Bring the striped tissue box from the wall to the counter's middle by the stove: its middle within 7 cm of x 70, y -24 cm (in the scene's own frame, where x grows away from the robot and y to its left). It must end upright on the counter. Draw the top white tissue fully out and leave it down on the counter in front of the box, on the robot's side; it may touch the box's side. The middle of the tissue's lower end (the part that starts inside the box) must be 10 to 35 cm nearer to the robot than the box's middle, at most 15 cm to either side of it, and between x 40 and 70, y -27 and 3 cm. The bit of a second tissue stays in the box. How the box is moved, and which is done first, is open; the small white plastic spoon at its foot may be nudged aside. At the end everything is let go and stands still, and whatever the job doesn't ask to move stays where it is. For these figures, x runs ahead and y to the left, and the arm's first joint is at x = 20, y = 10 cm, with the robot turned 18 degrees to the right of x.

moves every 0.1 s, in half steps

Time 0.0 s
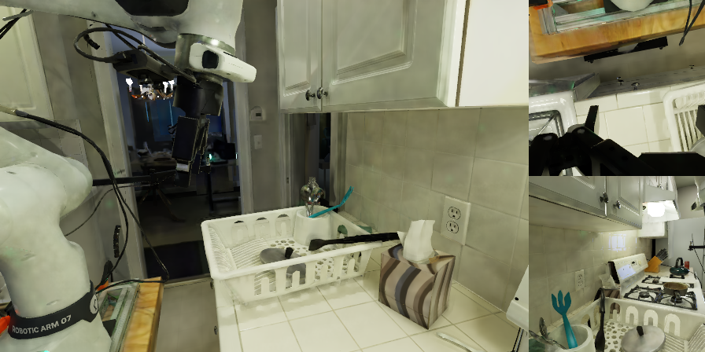C513 R466528354476597497491501600085e364456345

R521506499502498490460
R542514498505496479460
R568522499508492468463
R581528495511488459474
R561524494509490466484
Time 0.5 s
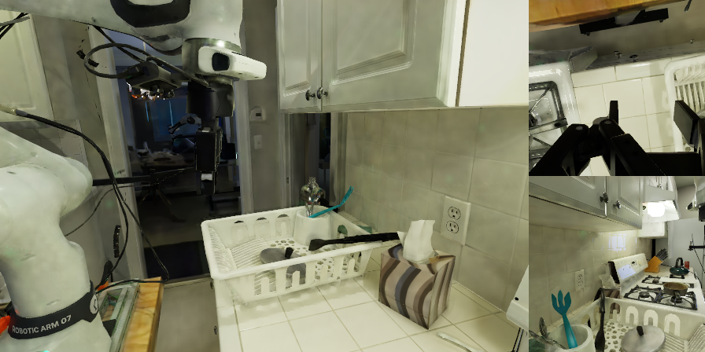C513 R477531355491600500489499599048e364456345

R562524493509488463494
R569522495510488458500
R557518496507488463500
R560520496508488462500
R569522498507486458500
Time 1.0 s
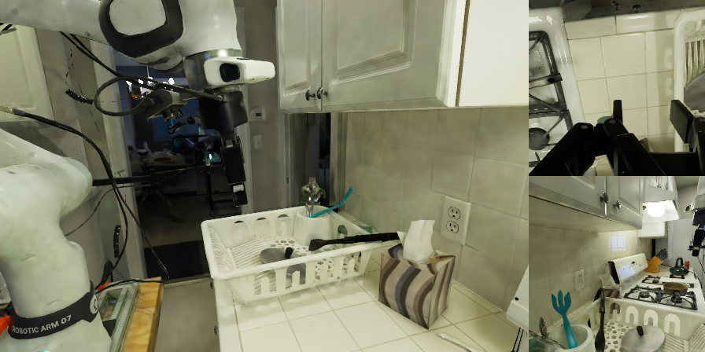C513 R491534354514599505484497599045e362457343

R555518497505488465500
R559522499507488463500
R569522498508486459500
R557518499507488466500
R562524499508488465500
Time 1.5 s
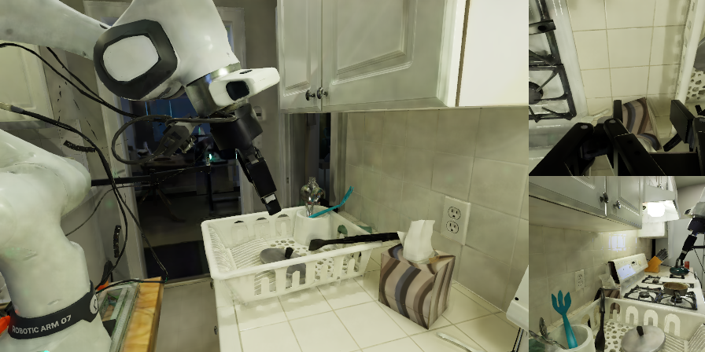C513 R503538353536593512479496598045e363457340

R574524499507486461500
R562522502507488466500
R568526502507488466500
R578526503509488463500
R566522503508488468500
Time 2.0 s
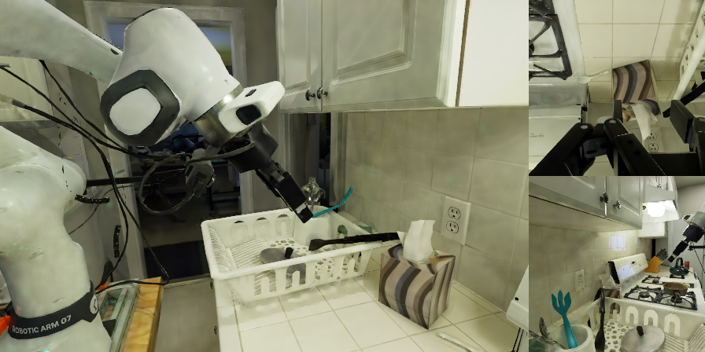C513 R516542353556581518472498596045e371455334

R572530503508488468500
R579532505507490466500
R575530506506490469500
R579536508502488479500
R586536506499484487500
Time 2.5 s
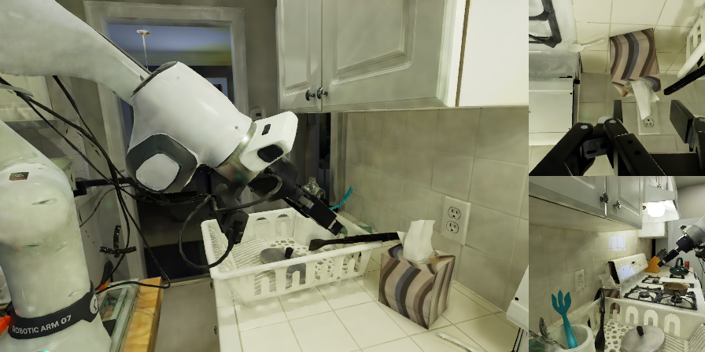C513 R529548355568568527466498594045e391454320

R590528502497484491500
R599526503496482496500
R602526505493482498500
R604528508493480501500
R579520505493484501500
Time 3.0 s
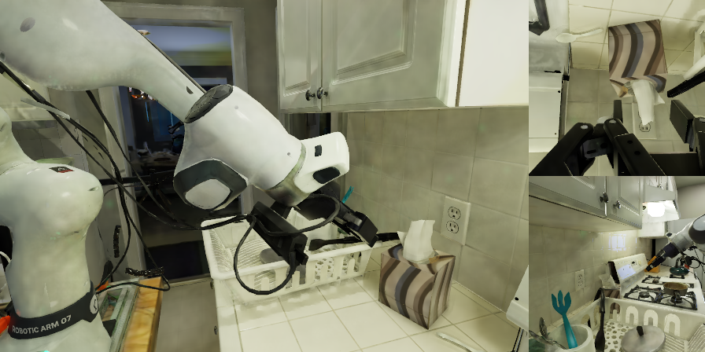C513 R544555357566568533457498590045e411458312

R578522506493484501500
R580526506493482504500
R592532509493480504500
R578524509494482503500
R578520512496482501500
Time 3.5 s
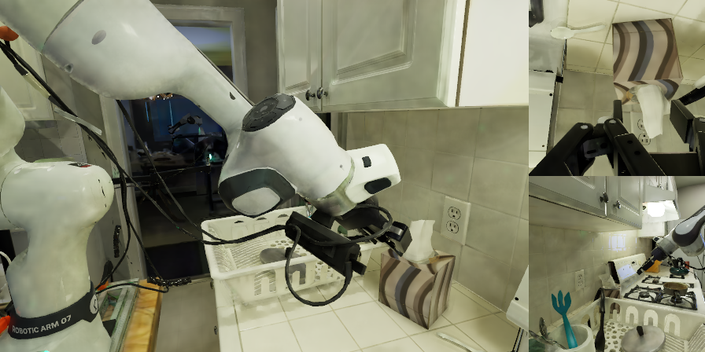C513 R556561359561571536450500587045e426461312

R570520510497482503500
R569520509499482501500
R563518509500484500500
R556516507500486500500
R548514507500486500500
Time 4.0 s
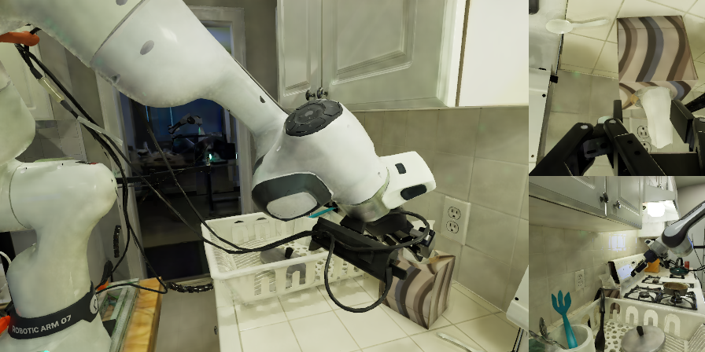C513 R565565360556573538445499583045e435465313

R544510505499488499500
R540508504500488497500
R537506504500490497500
R532504502500490497500
R532506502499490499500
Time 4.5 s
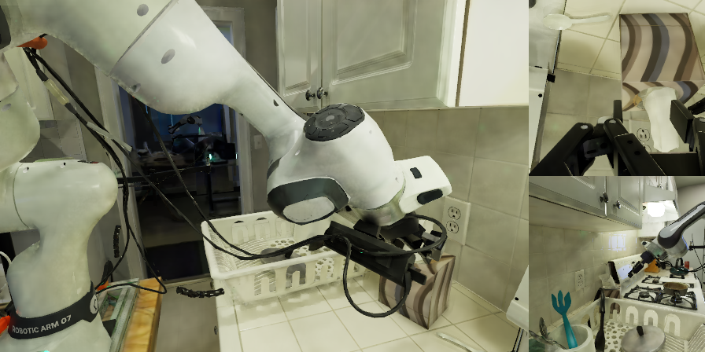C513 R569566361555574540442499582045e439467312

R532506502499490499500
R530504502499492499500
R524500502500492497500
R520500501500494497500
R517498498499494496500
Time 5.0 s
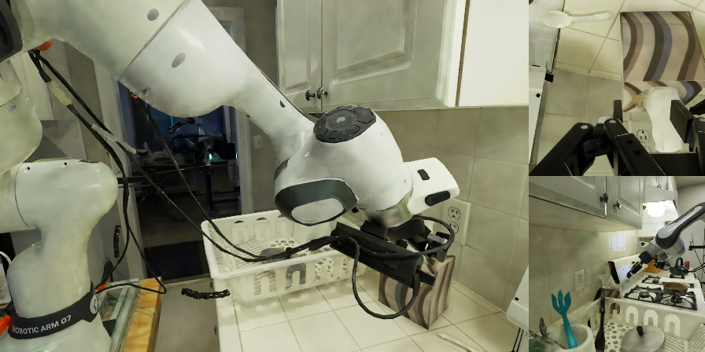C513 R571567362554574541441498581045e440469312

R517498498499494496500
R517498498499494496500
R516500499
R511500500
R506500500
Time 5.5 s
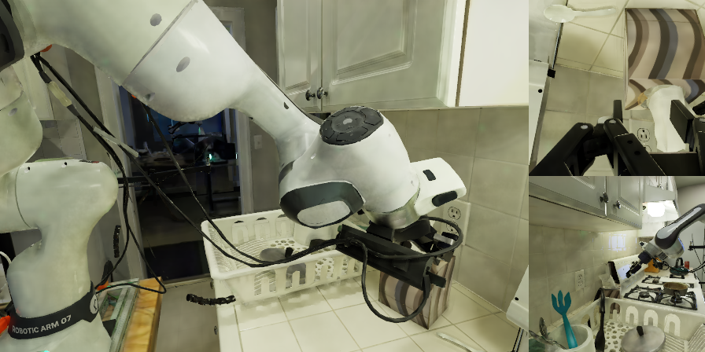C513 R573567361554573542439500579045e441470311

hold
hold
hold
hold
R515512513
R532524528
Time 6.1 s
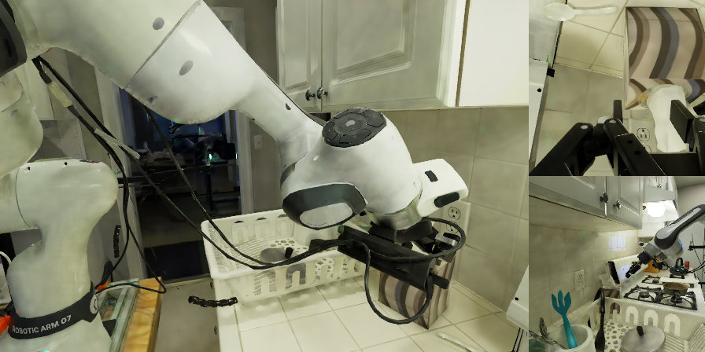C513 R574568362554573542438500579045e443471311

R551538542
R565546551
R557534540
R556532533504508499500
R556530527504510499500
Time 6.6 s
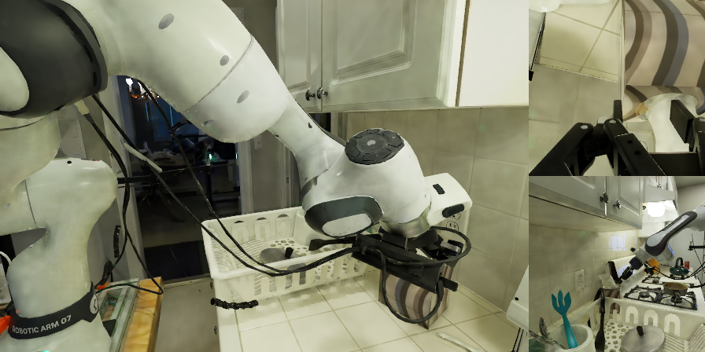C513 R581576371552575542436500577045e454476316

R555532523503510497500
R553532524503508497500
R549532522503508497500
R548530518504508496500
R543524514504510496500
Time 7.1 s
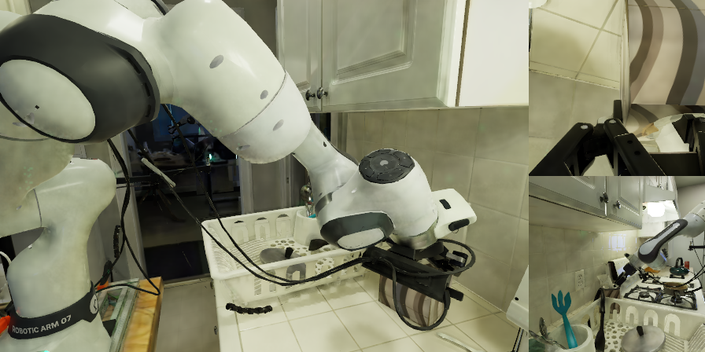C513 R588585376551575542436500577045e462483320

R541520511504510496500
R534512507504510496500
R528506504503508497500
R524504502503508497500
R520502501504508499500
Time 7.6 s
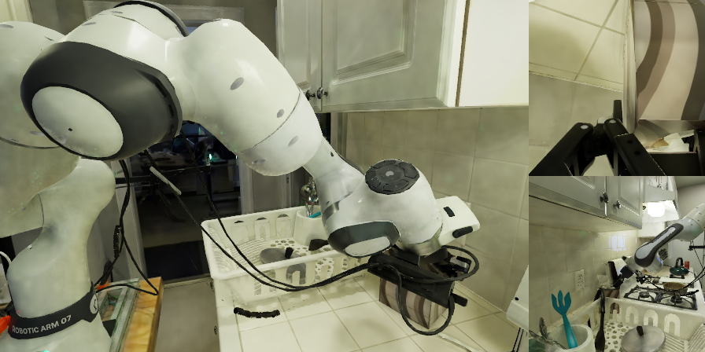C513 R591588377552574542437501578045e465487322

R517500500504508499500
R513500499504508499500
R510498499504508499500
R510498499504508499500
R509498497501508499460
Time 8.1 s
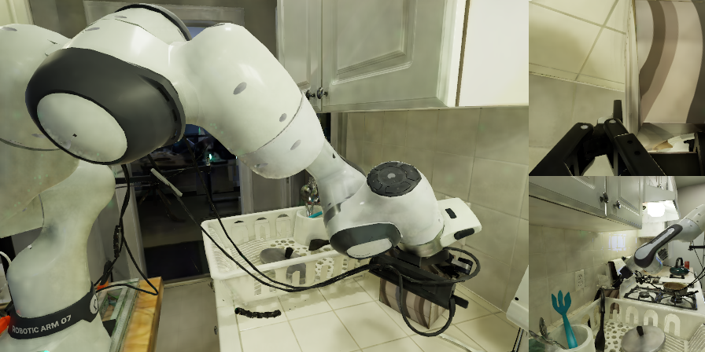C513 R592588378552574542438500578044e466487322

R509496497501506499460
R507496499501504499460
R506496497501502499468
R503496497501502499476
R501496499500500500476
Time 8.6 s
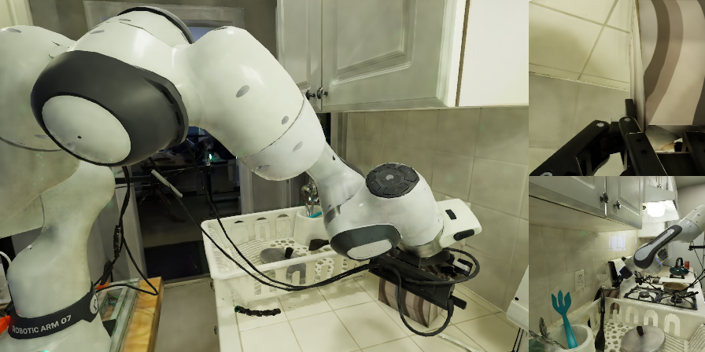C513 R593589378554574541440499580024e466488322

R501496499500500500476
R501496499
R501496499
R500496500
R500496500
R496474496
R492452491
R472436474
R450426459
R446444463
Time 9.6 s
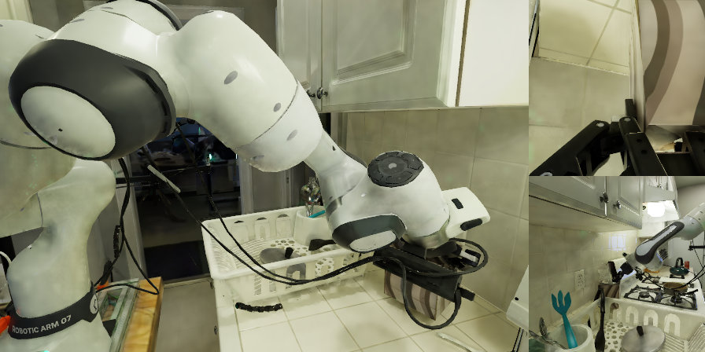C513 R594581374556572542441500580024e464486320

R445468475497498506490
R454488492496496504490
R462498506496496504490
R469498508498496504490
R472496505
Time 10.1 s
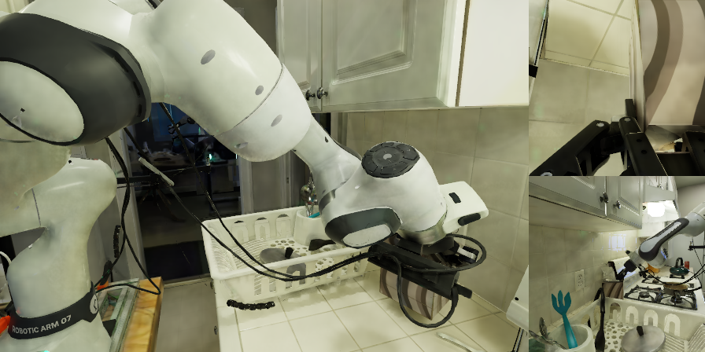C513 R590579372555572542440499580024e460482318

R477494499
R483494497
R490496496
R496498498
hold
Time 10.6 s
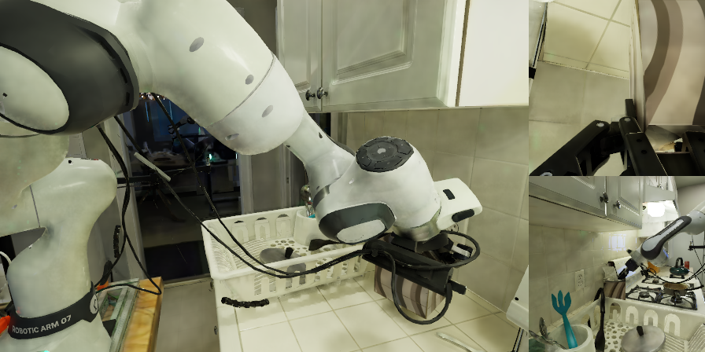C513 R587578372554573541439500580024e458480318

R503502503
R504502502
R504502502
R504502502
R504502502
R504502502
R504502502
R504502502
R504502502
R506500503
R506500503
R506500503
R506500503
R506500503
R504498502
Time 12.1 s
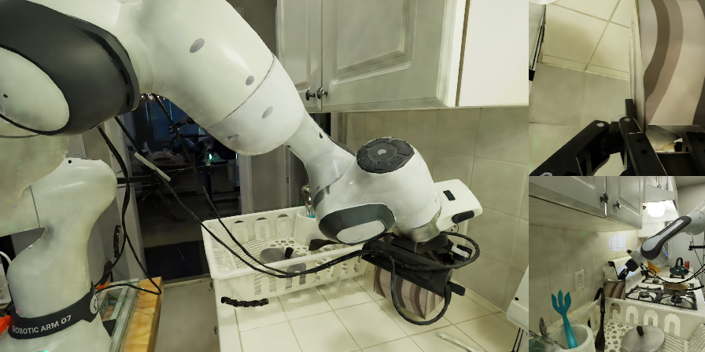C513 R587578372554573541440499580024e458480318

R504498502
hold
hold
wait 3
R476500481499504499490
R451498463499508499490
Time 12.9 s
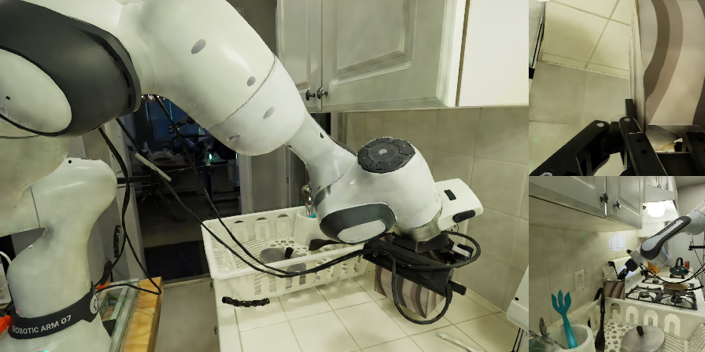C513 R588578372554573542440499580024e458480317

R451498463499508499490
R429496451497510500490
R415492445496512501490
R401488439496514501490
R412490448494512503490
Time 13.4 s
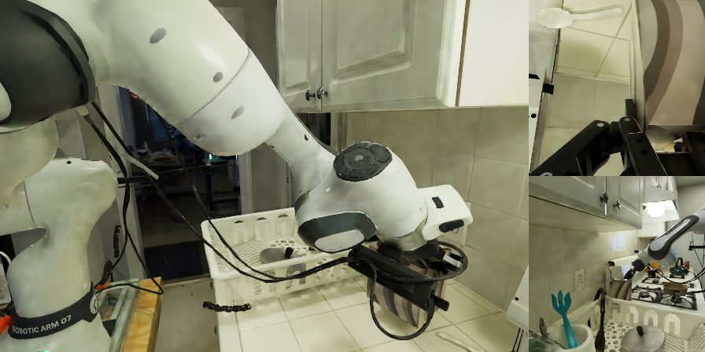C513 R579577364557572539445498583024e451477313

R408492447494514503490
R404494445494516503490
R395494442496518501490
R411498455496514501490
R408500452496514504490
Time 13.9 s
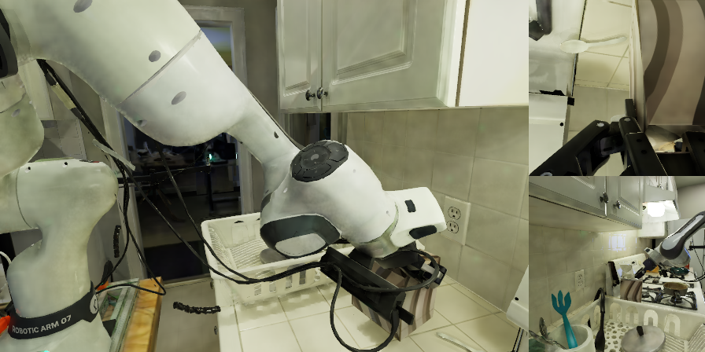C513 R568576355560572535451499587024e441471310

R405502449496516504490
R420502460497514503490
R427512464497512503490
R437522474497510503490
R448534483497508503490
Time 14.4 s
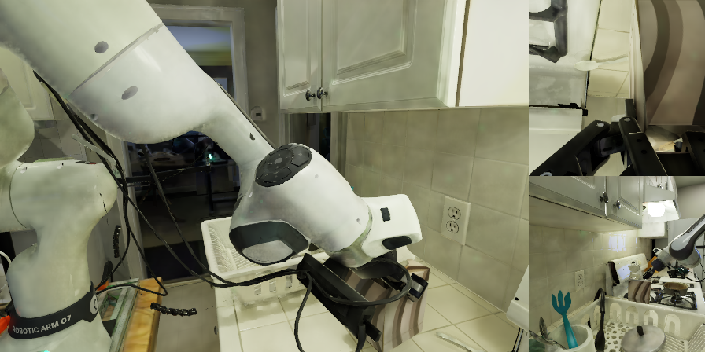C513 R559577348562572531456499590024e435468308

R456544489497506503490
R466550491
R476552495
R482546501
R486538502
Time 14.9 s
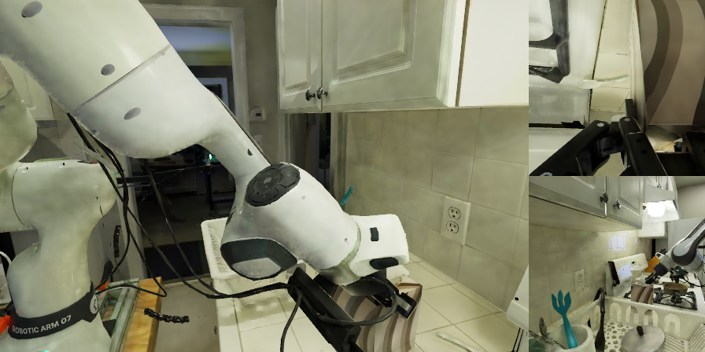C513 R555584347561574529458499591024e437469308

R489530503
R489526500
R490518498
R490514498
R490510498
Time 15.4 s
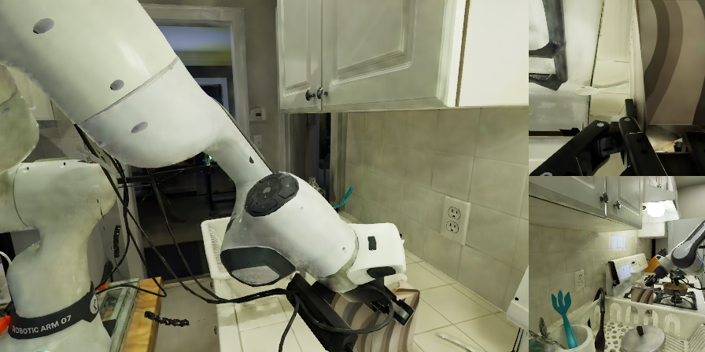C513 R555586347561574529459498591024e439471307

R492508497
R492508497497498497523
R492508497497498497523
R492508500497498497523
R490508501499498499515
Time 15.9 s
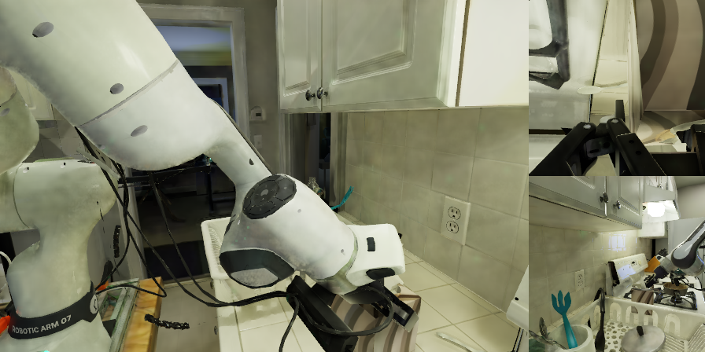C513 R555587347562573529459499591045e439471307

R490508504499498499505
R494504503
R496502501
hold
hold
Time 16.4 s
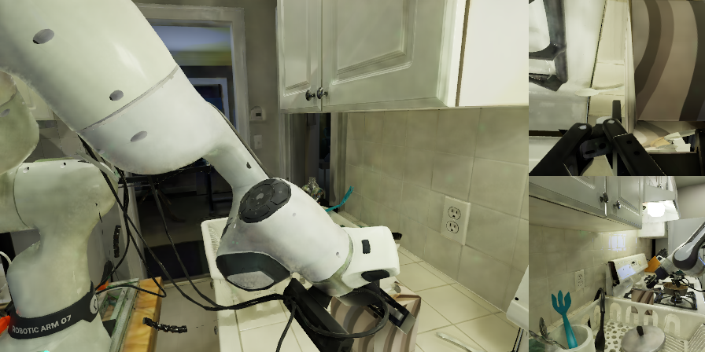C513 R554588347562573529458500591047e439472306

hold
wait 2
R487482493
R475466488
R459448481
R447440476
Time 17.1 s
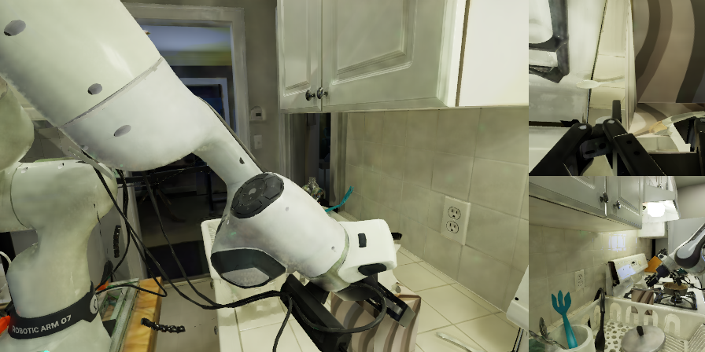C513 R553583346564571529458501591047e434470305

R430440476498502507523
R420442480498502510523
R407446486498502510520
R396450492497502511510
R406468506495502515500
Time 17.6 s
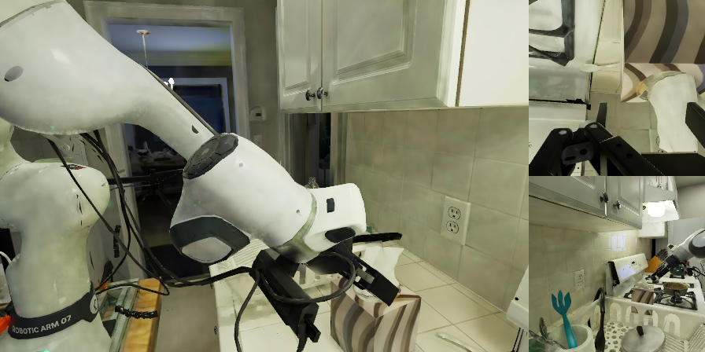C513 R542569343565570530457501590070e416463305

R422488516492502521500
R441502523492502524500
R456510520494504522500
R464516517492504521500
R469520513494504520500
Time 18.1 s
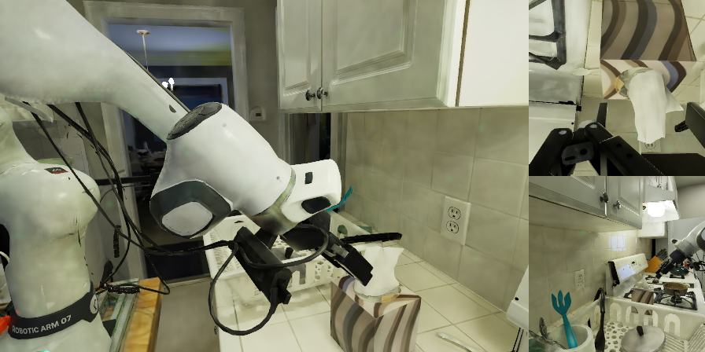C513 R535564347561574528457501590070e407457312

R470520512494504520500
R471520513494504520500
R474520508497504517500
R476520506497506517500
R474520505498506516500
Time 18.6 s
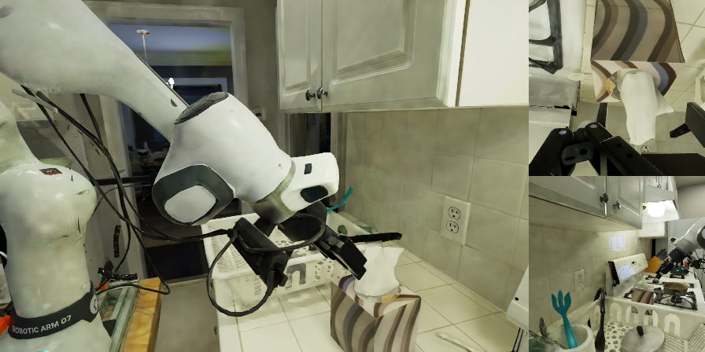C513 R533564349558577526456502590070e406455317

R476520504498506516500
R479522501500504514500
R480524499501504513500
R480522499501504513500
R482522498501504513500
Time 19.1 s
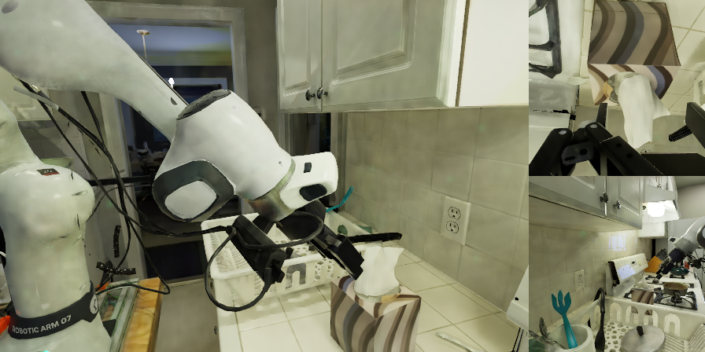C513 R532565350556579525457502590070e406454319

R484518498501504510500
R492512500500504506500
R496506501
hold
hold
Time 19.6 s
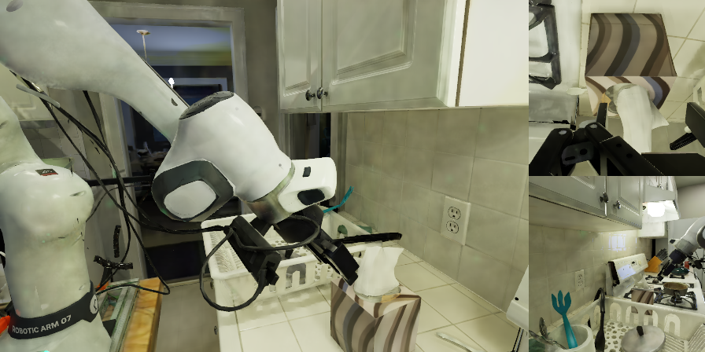C513 R530567350553581524458500591070e406453320

hold
hold
hold
R525506512
R549516522500498500500
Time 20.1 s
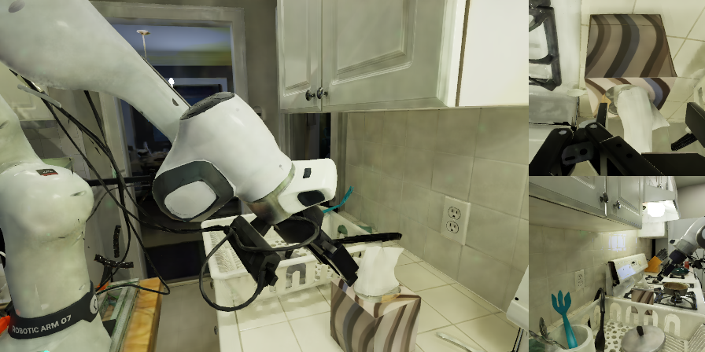C513 R531567350553581524459499591070e408453321

R574524534499498501500
R594526538
R580516526493498498500
R581512522492498497500
R582512519492498497500
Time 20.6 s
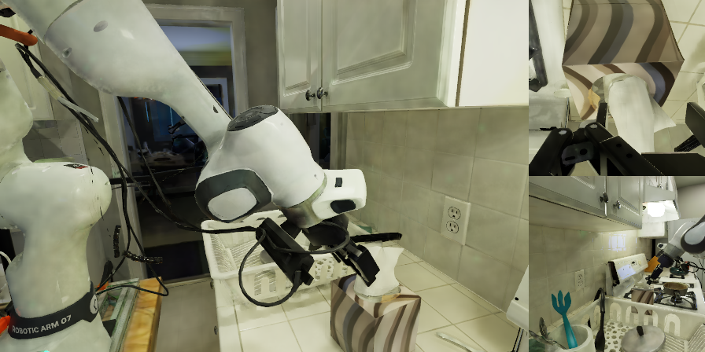C513 R542573357550583525460496591070e423455324

R579512516492498497500
R572508517493498496500
R559502513493498496500
R548498507496498496500
R540496501496500496500
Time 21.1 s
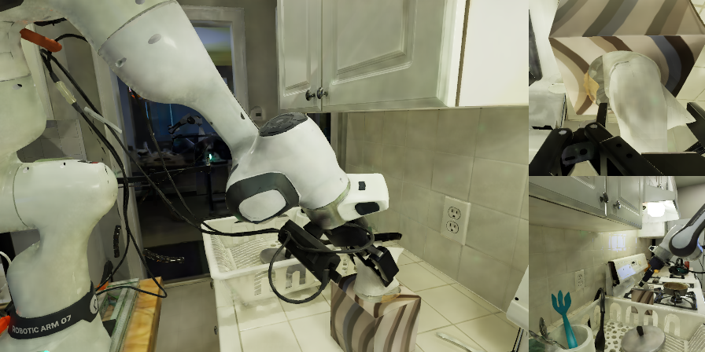C513 R550576361549584524459498591070e432456328

R534496501
R527494499499500496460
R523492501499500496460
R520492501499500496460
R520492501499500496460
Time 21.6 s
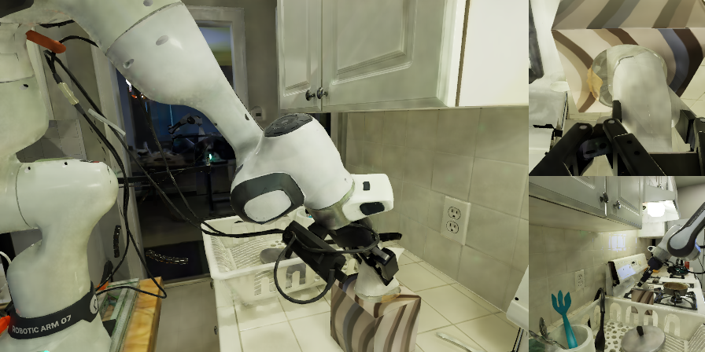C513 R552576361549584523459499591042e434457329

R518492502499500496460
R518492502499500496464
R516492502500500497473
R511494500500500497484
R506498500500500497486
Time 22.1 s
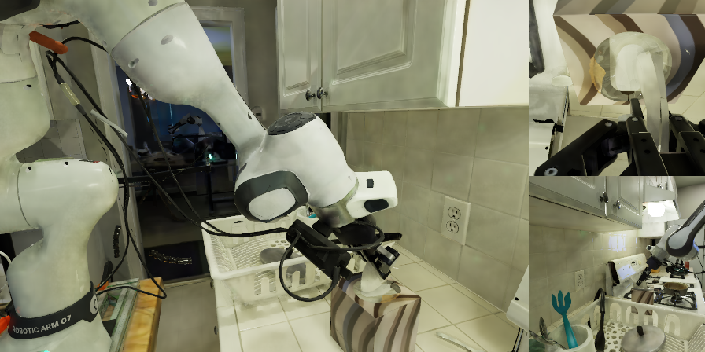C513 R554575361550583523459500591014e435457329

R501500499500500500486
R500502500500500500486
hold
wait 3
R494480497
R489462491
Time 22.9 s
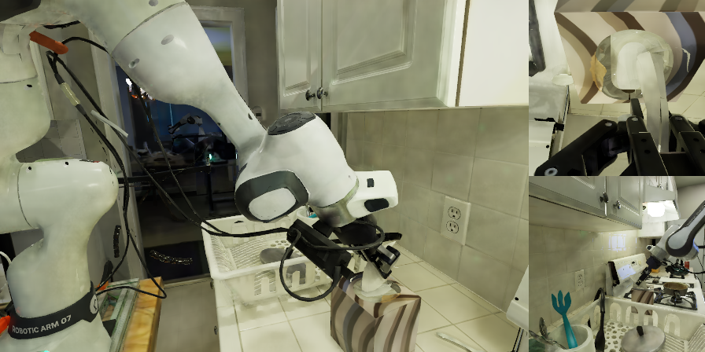C513 R554574361551583523459500591014e434457329

R483444485
R474438478
R468440475
R462444475494500506490
R458440479494500506490
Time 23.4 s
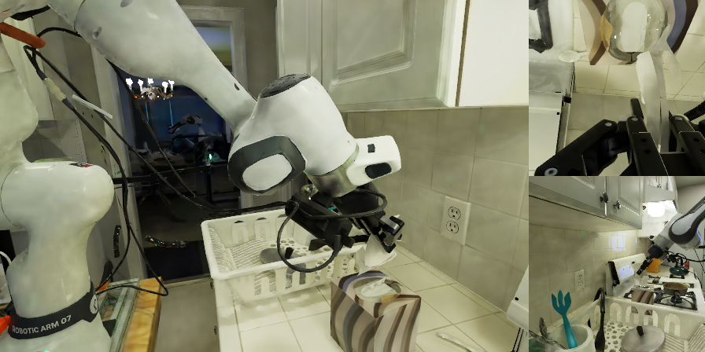C513 R554559359554581525459499591014e423454327

R454432480494500508490
R451420480494500508490
R451410480494498508490
R451398480496498507490
R451388480497498506490
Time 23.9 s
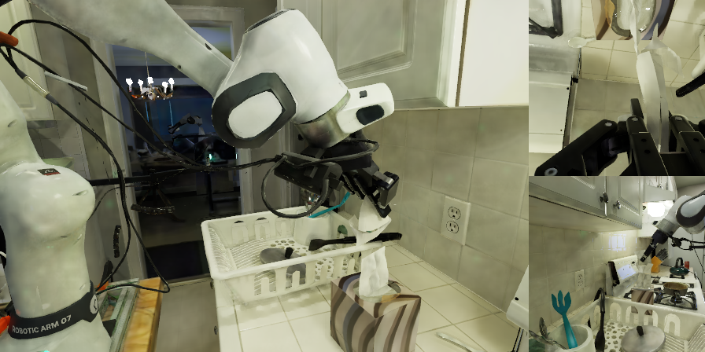C513 R550540357553582523460500592014e409451327

R457422483497498506490
R462460489498498507490
R468498492497498508490
R473518495494498508490
R477524497494498508490
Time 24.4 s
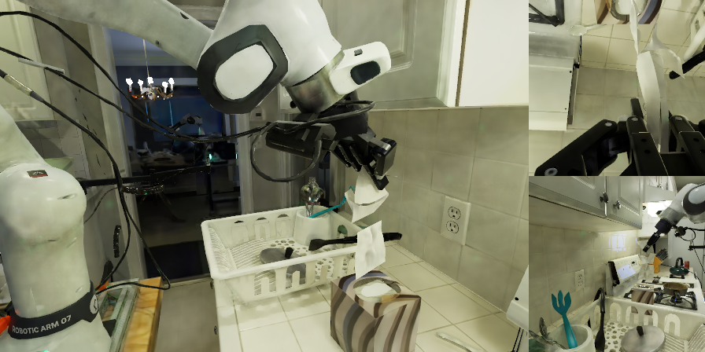C513 R547530355553581525459499591014e401452323

R477526497493500510490
R480522497494500506490
R486516497
R493510498
R499504499
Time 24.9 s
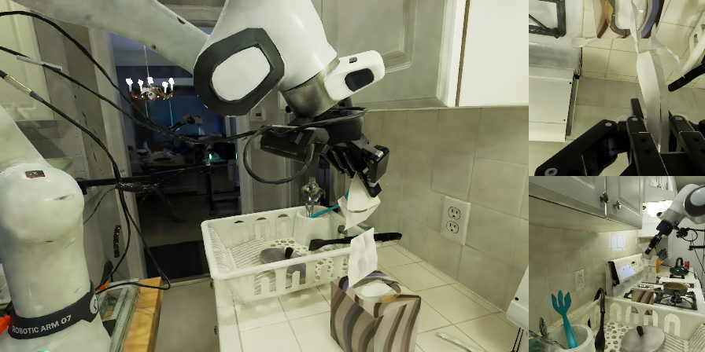C513 R545533355551583523459500591014e400452324

hold
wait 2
R479506481497504508490
R456514462494508517490
R458512465494508514490
R449514460494508517490
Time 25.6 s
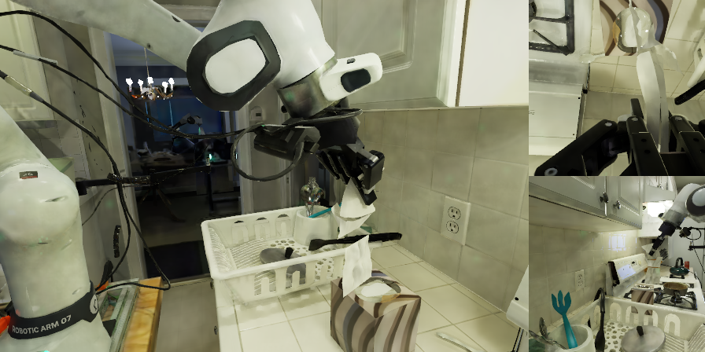C513 R540535350546587518462501593014e397451325

R437518460494508520490
R425524453495510524490
R426536454494512528490
R429550457494512531490
R446546472494508525490
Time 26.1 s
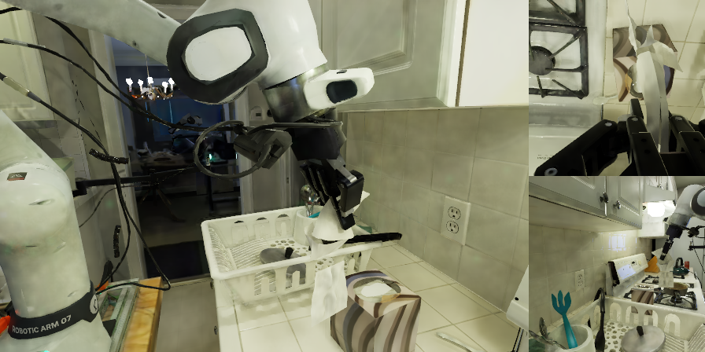C513 R528542341532594510469500595014e394451326

R462560483492506527490
R476576489492506530490
R486578494491506528490
R494588497491506531490
R501590501492506532490
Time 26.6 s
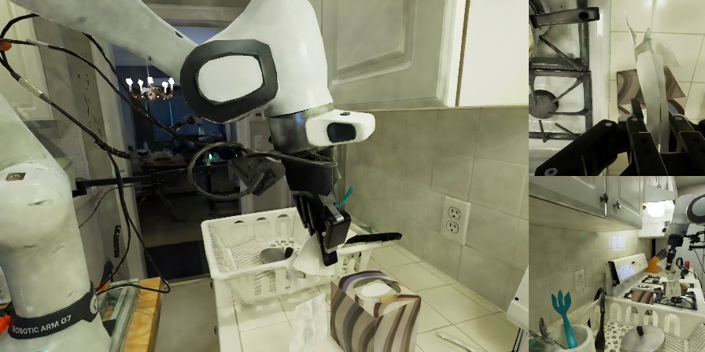C513 R522556338516599504472501596014e400449332

R506584506495506532490
R507582516492504524490
R504582524491502517490
R502566526493500510490
R498566535494500503490
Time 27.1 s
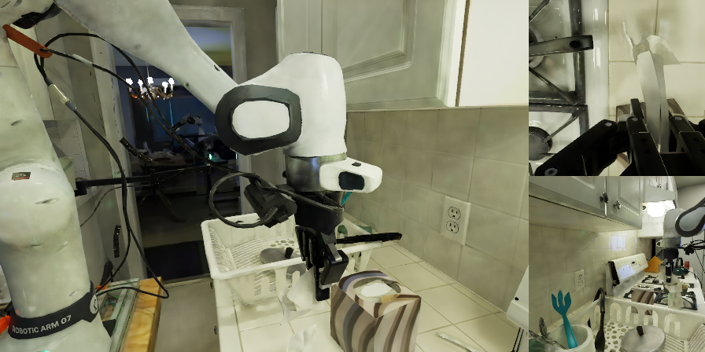C513 R520571340502600496474505596014e414448342

R489568546494502500490
R485562548497502497490
R480566549496500496490
R478568549492500494490
R482560542492500494490
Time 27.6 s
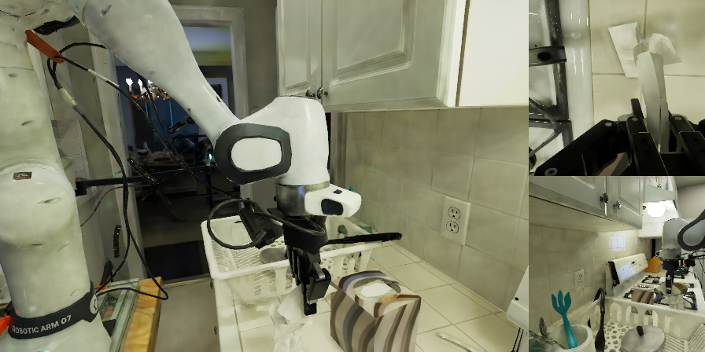C513 R515584347502600491475509596014e419449347

R479564545492500494490
R478568546492500494490
R482558539492500494490
R483558538493500496490
R485556536493500496490
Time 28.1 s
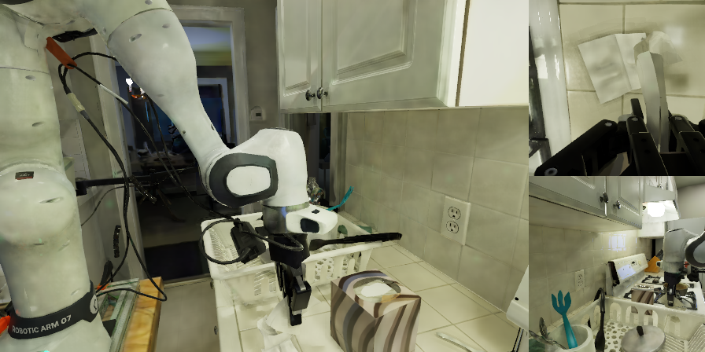C513 R510595354504599485475515596014e425450354

R488548531493500496490
R492540527493500496490
R497528520496500496490
R501518516
R504508510
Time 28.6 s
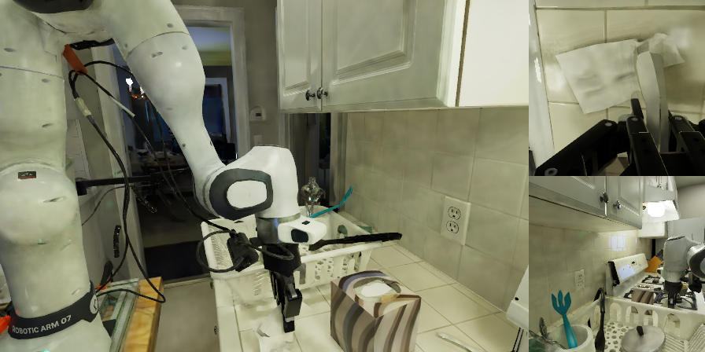C513 R508602357505598482475519595014e429451359

R507502507
R507498507500500497540
R507498507500500497540
R507498507500500497540
R506498506500500497530
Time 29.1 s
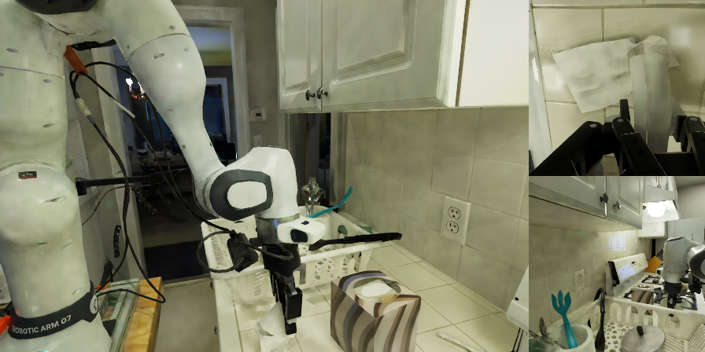C513 R508602358505598482475519595039e429452360

R504498502500500497521
R503498497500500500512
hold
hold
hold
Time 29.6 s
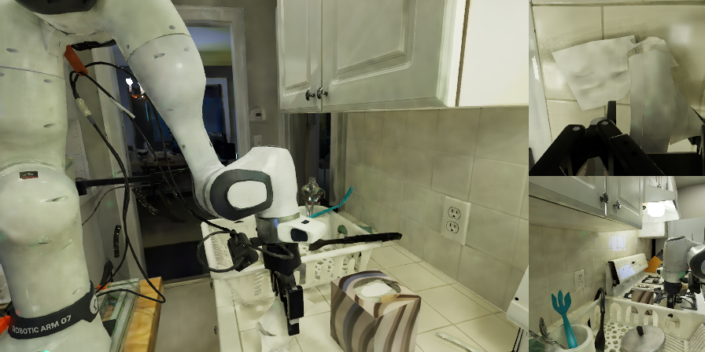C513 R508602358506598482475519595055e429452360

hold
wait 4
R499474499504500502500
R496448498507500502500
R492408497514500503500
R487374498520498503500
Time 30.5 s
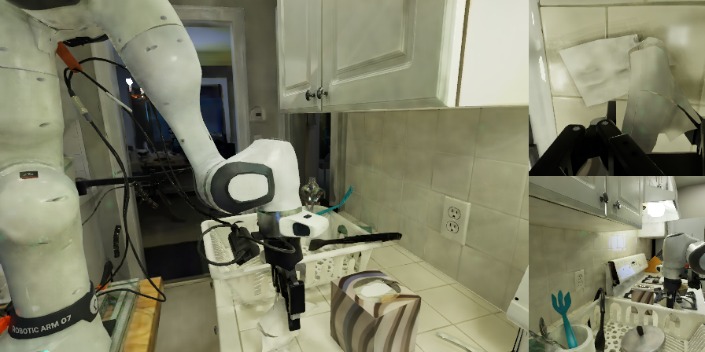C513 R509597358505598483476517595055e425450355

R482350498524498505500
R477340497525498503500
R475338494525498503500
R475340494527498502500
R479384495520498501500
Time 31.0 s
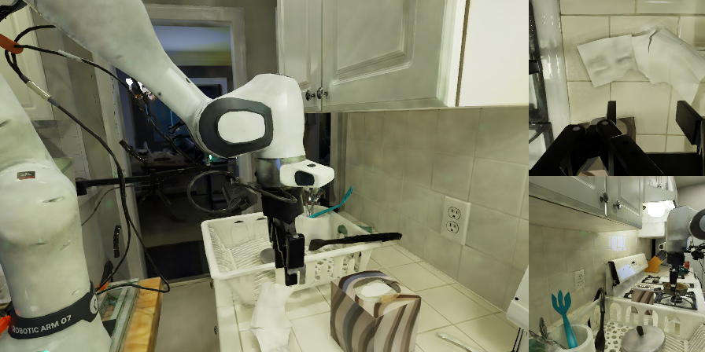C513 R507571357501600496475504597055e406448336

R483428500514500500500
R486466502508500500500
R489488503
R490496501
R492496500
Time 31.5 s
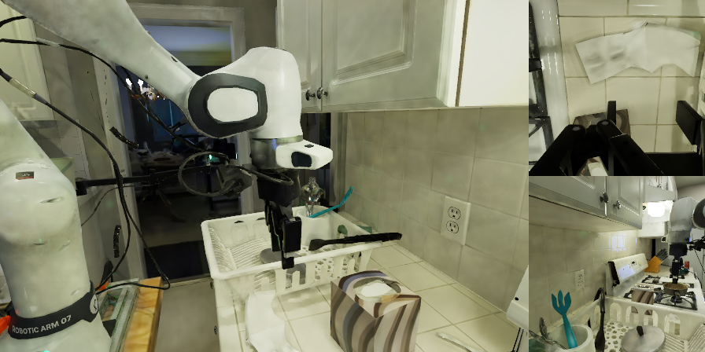C513 R506565357502600500475500597055e399450330

R493496498
R496498498
R496498498
hold
hold
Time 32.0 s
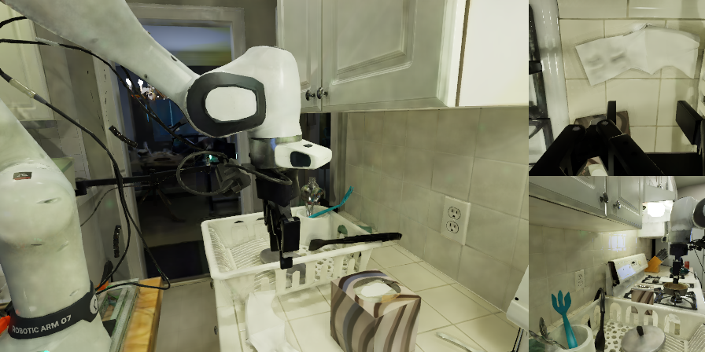C513 R505565356501600501475500597055e399450331

hold
hold
hold
hold
hold
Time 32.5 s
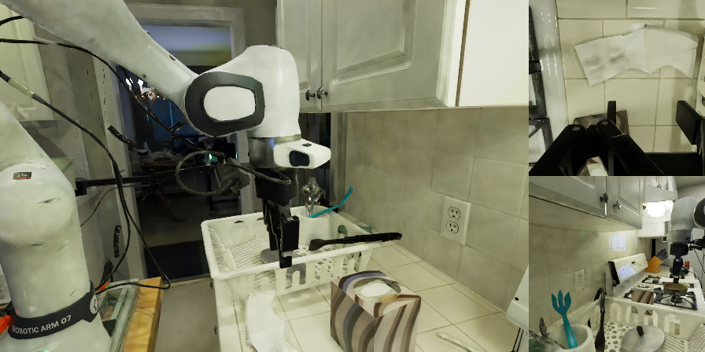C513 R505564357501600501475499597055e398450330

hold
hold
hold
hold
hold
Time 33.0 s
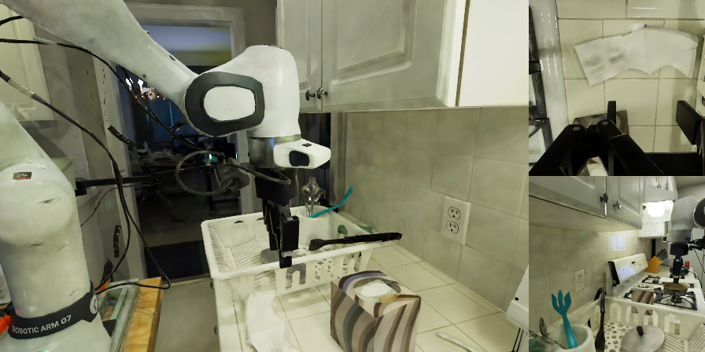C513 R505564357501600501475499597055e398450330

hold
hold
hold
hold
hold
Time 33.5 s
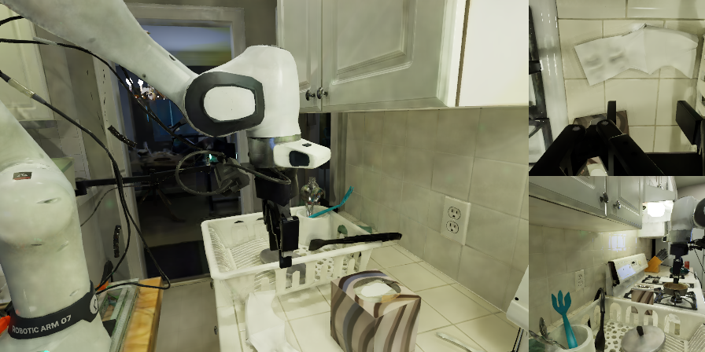C513 R505564357501600501475499597055e398450330

done
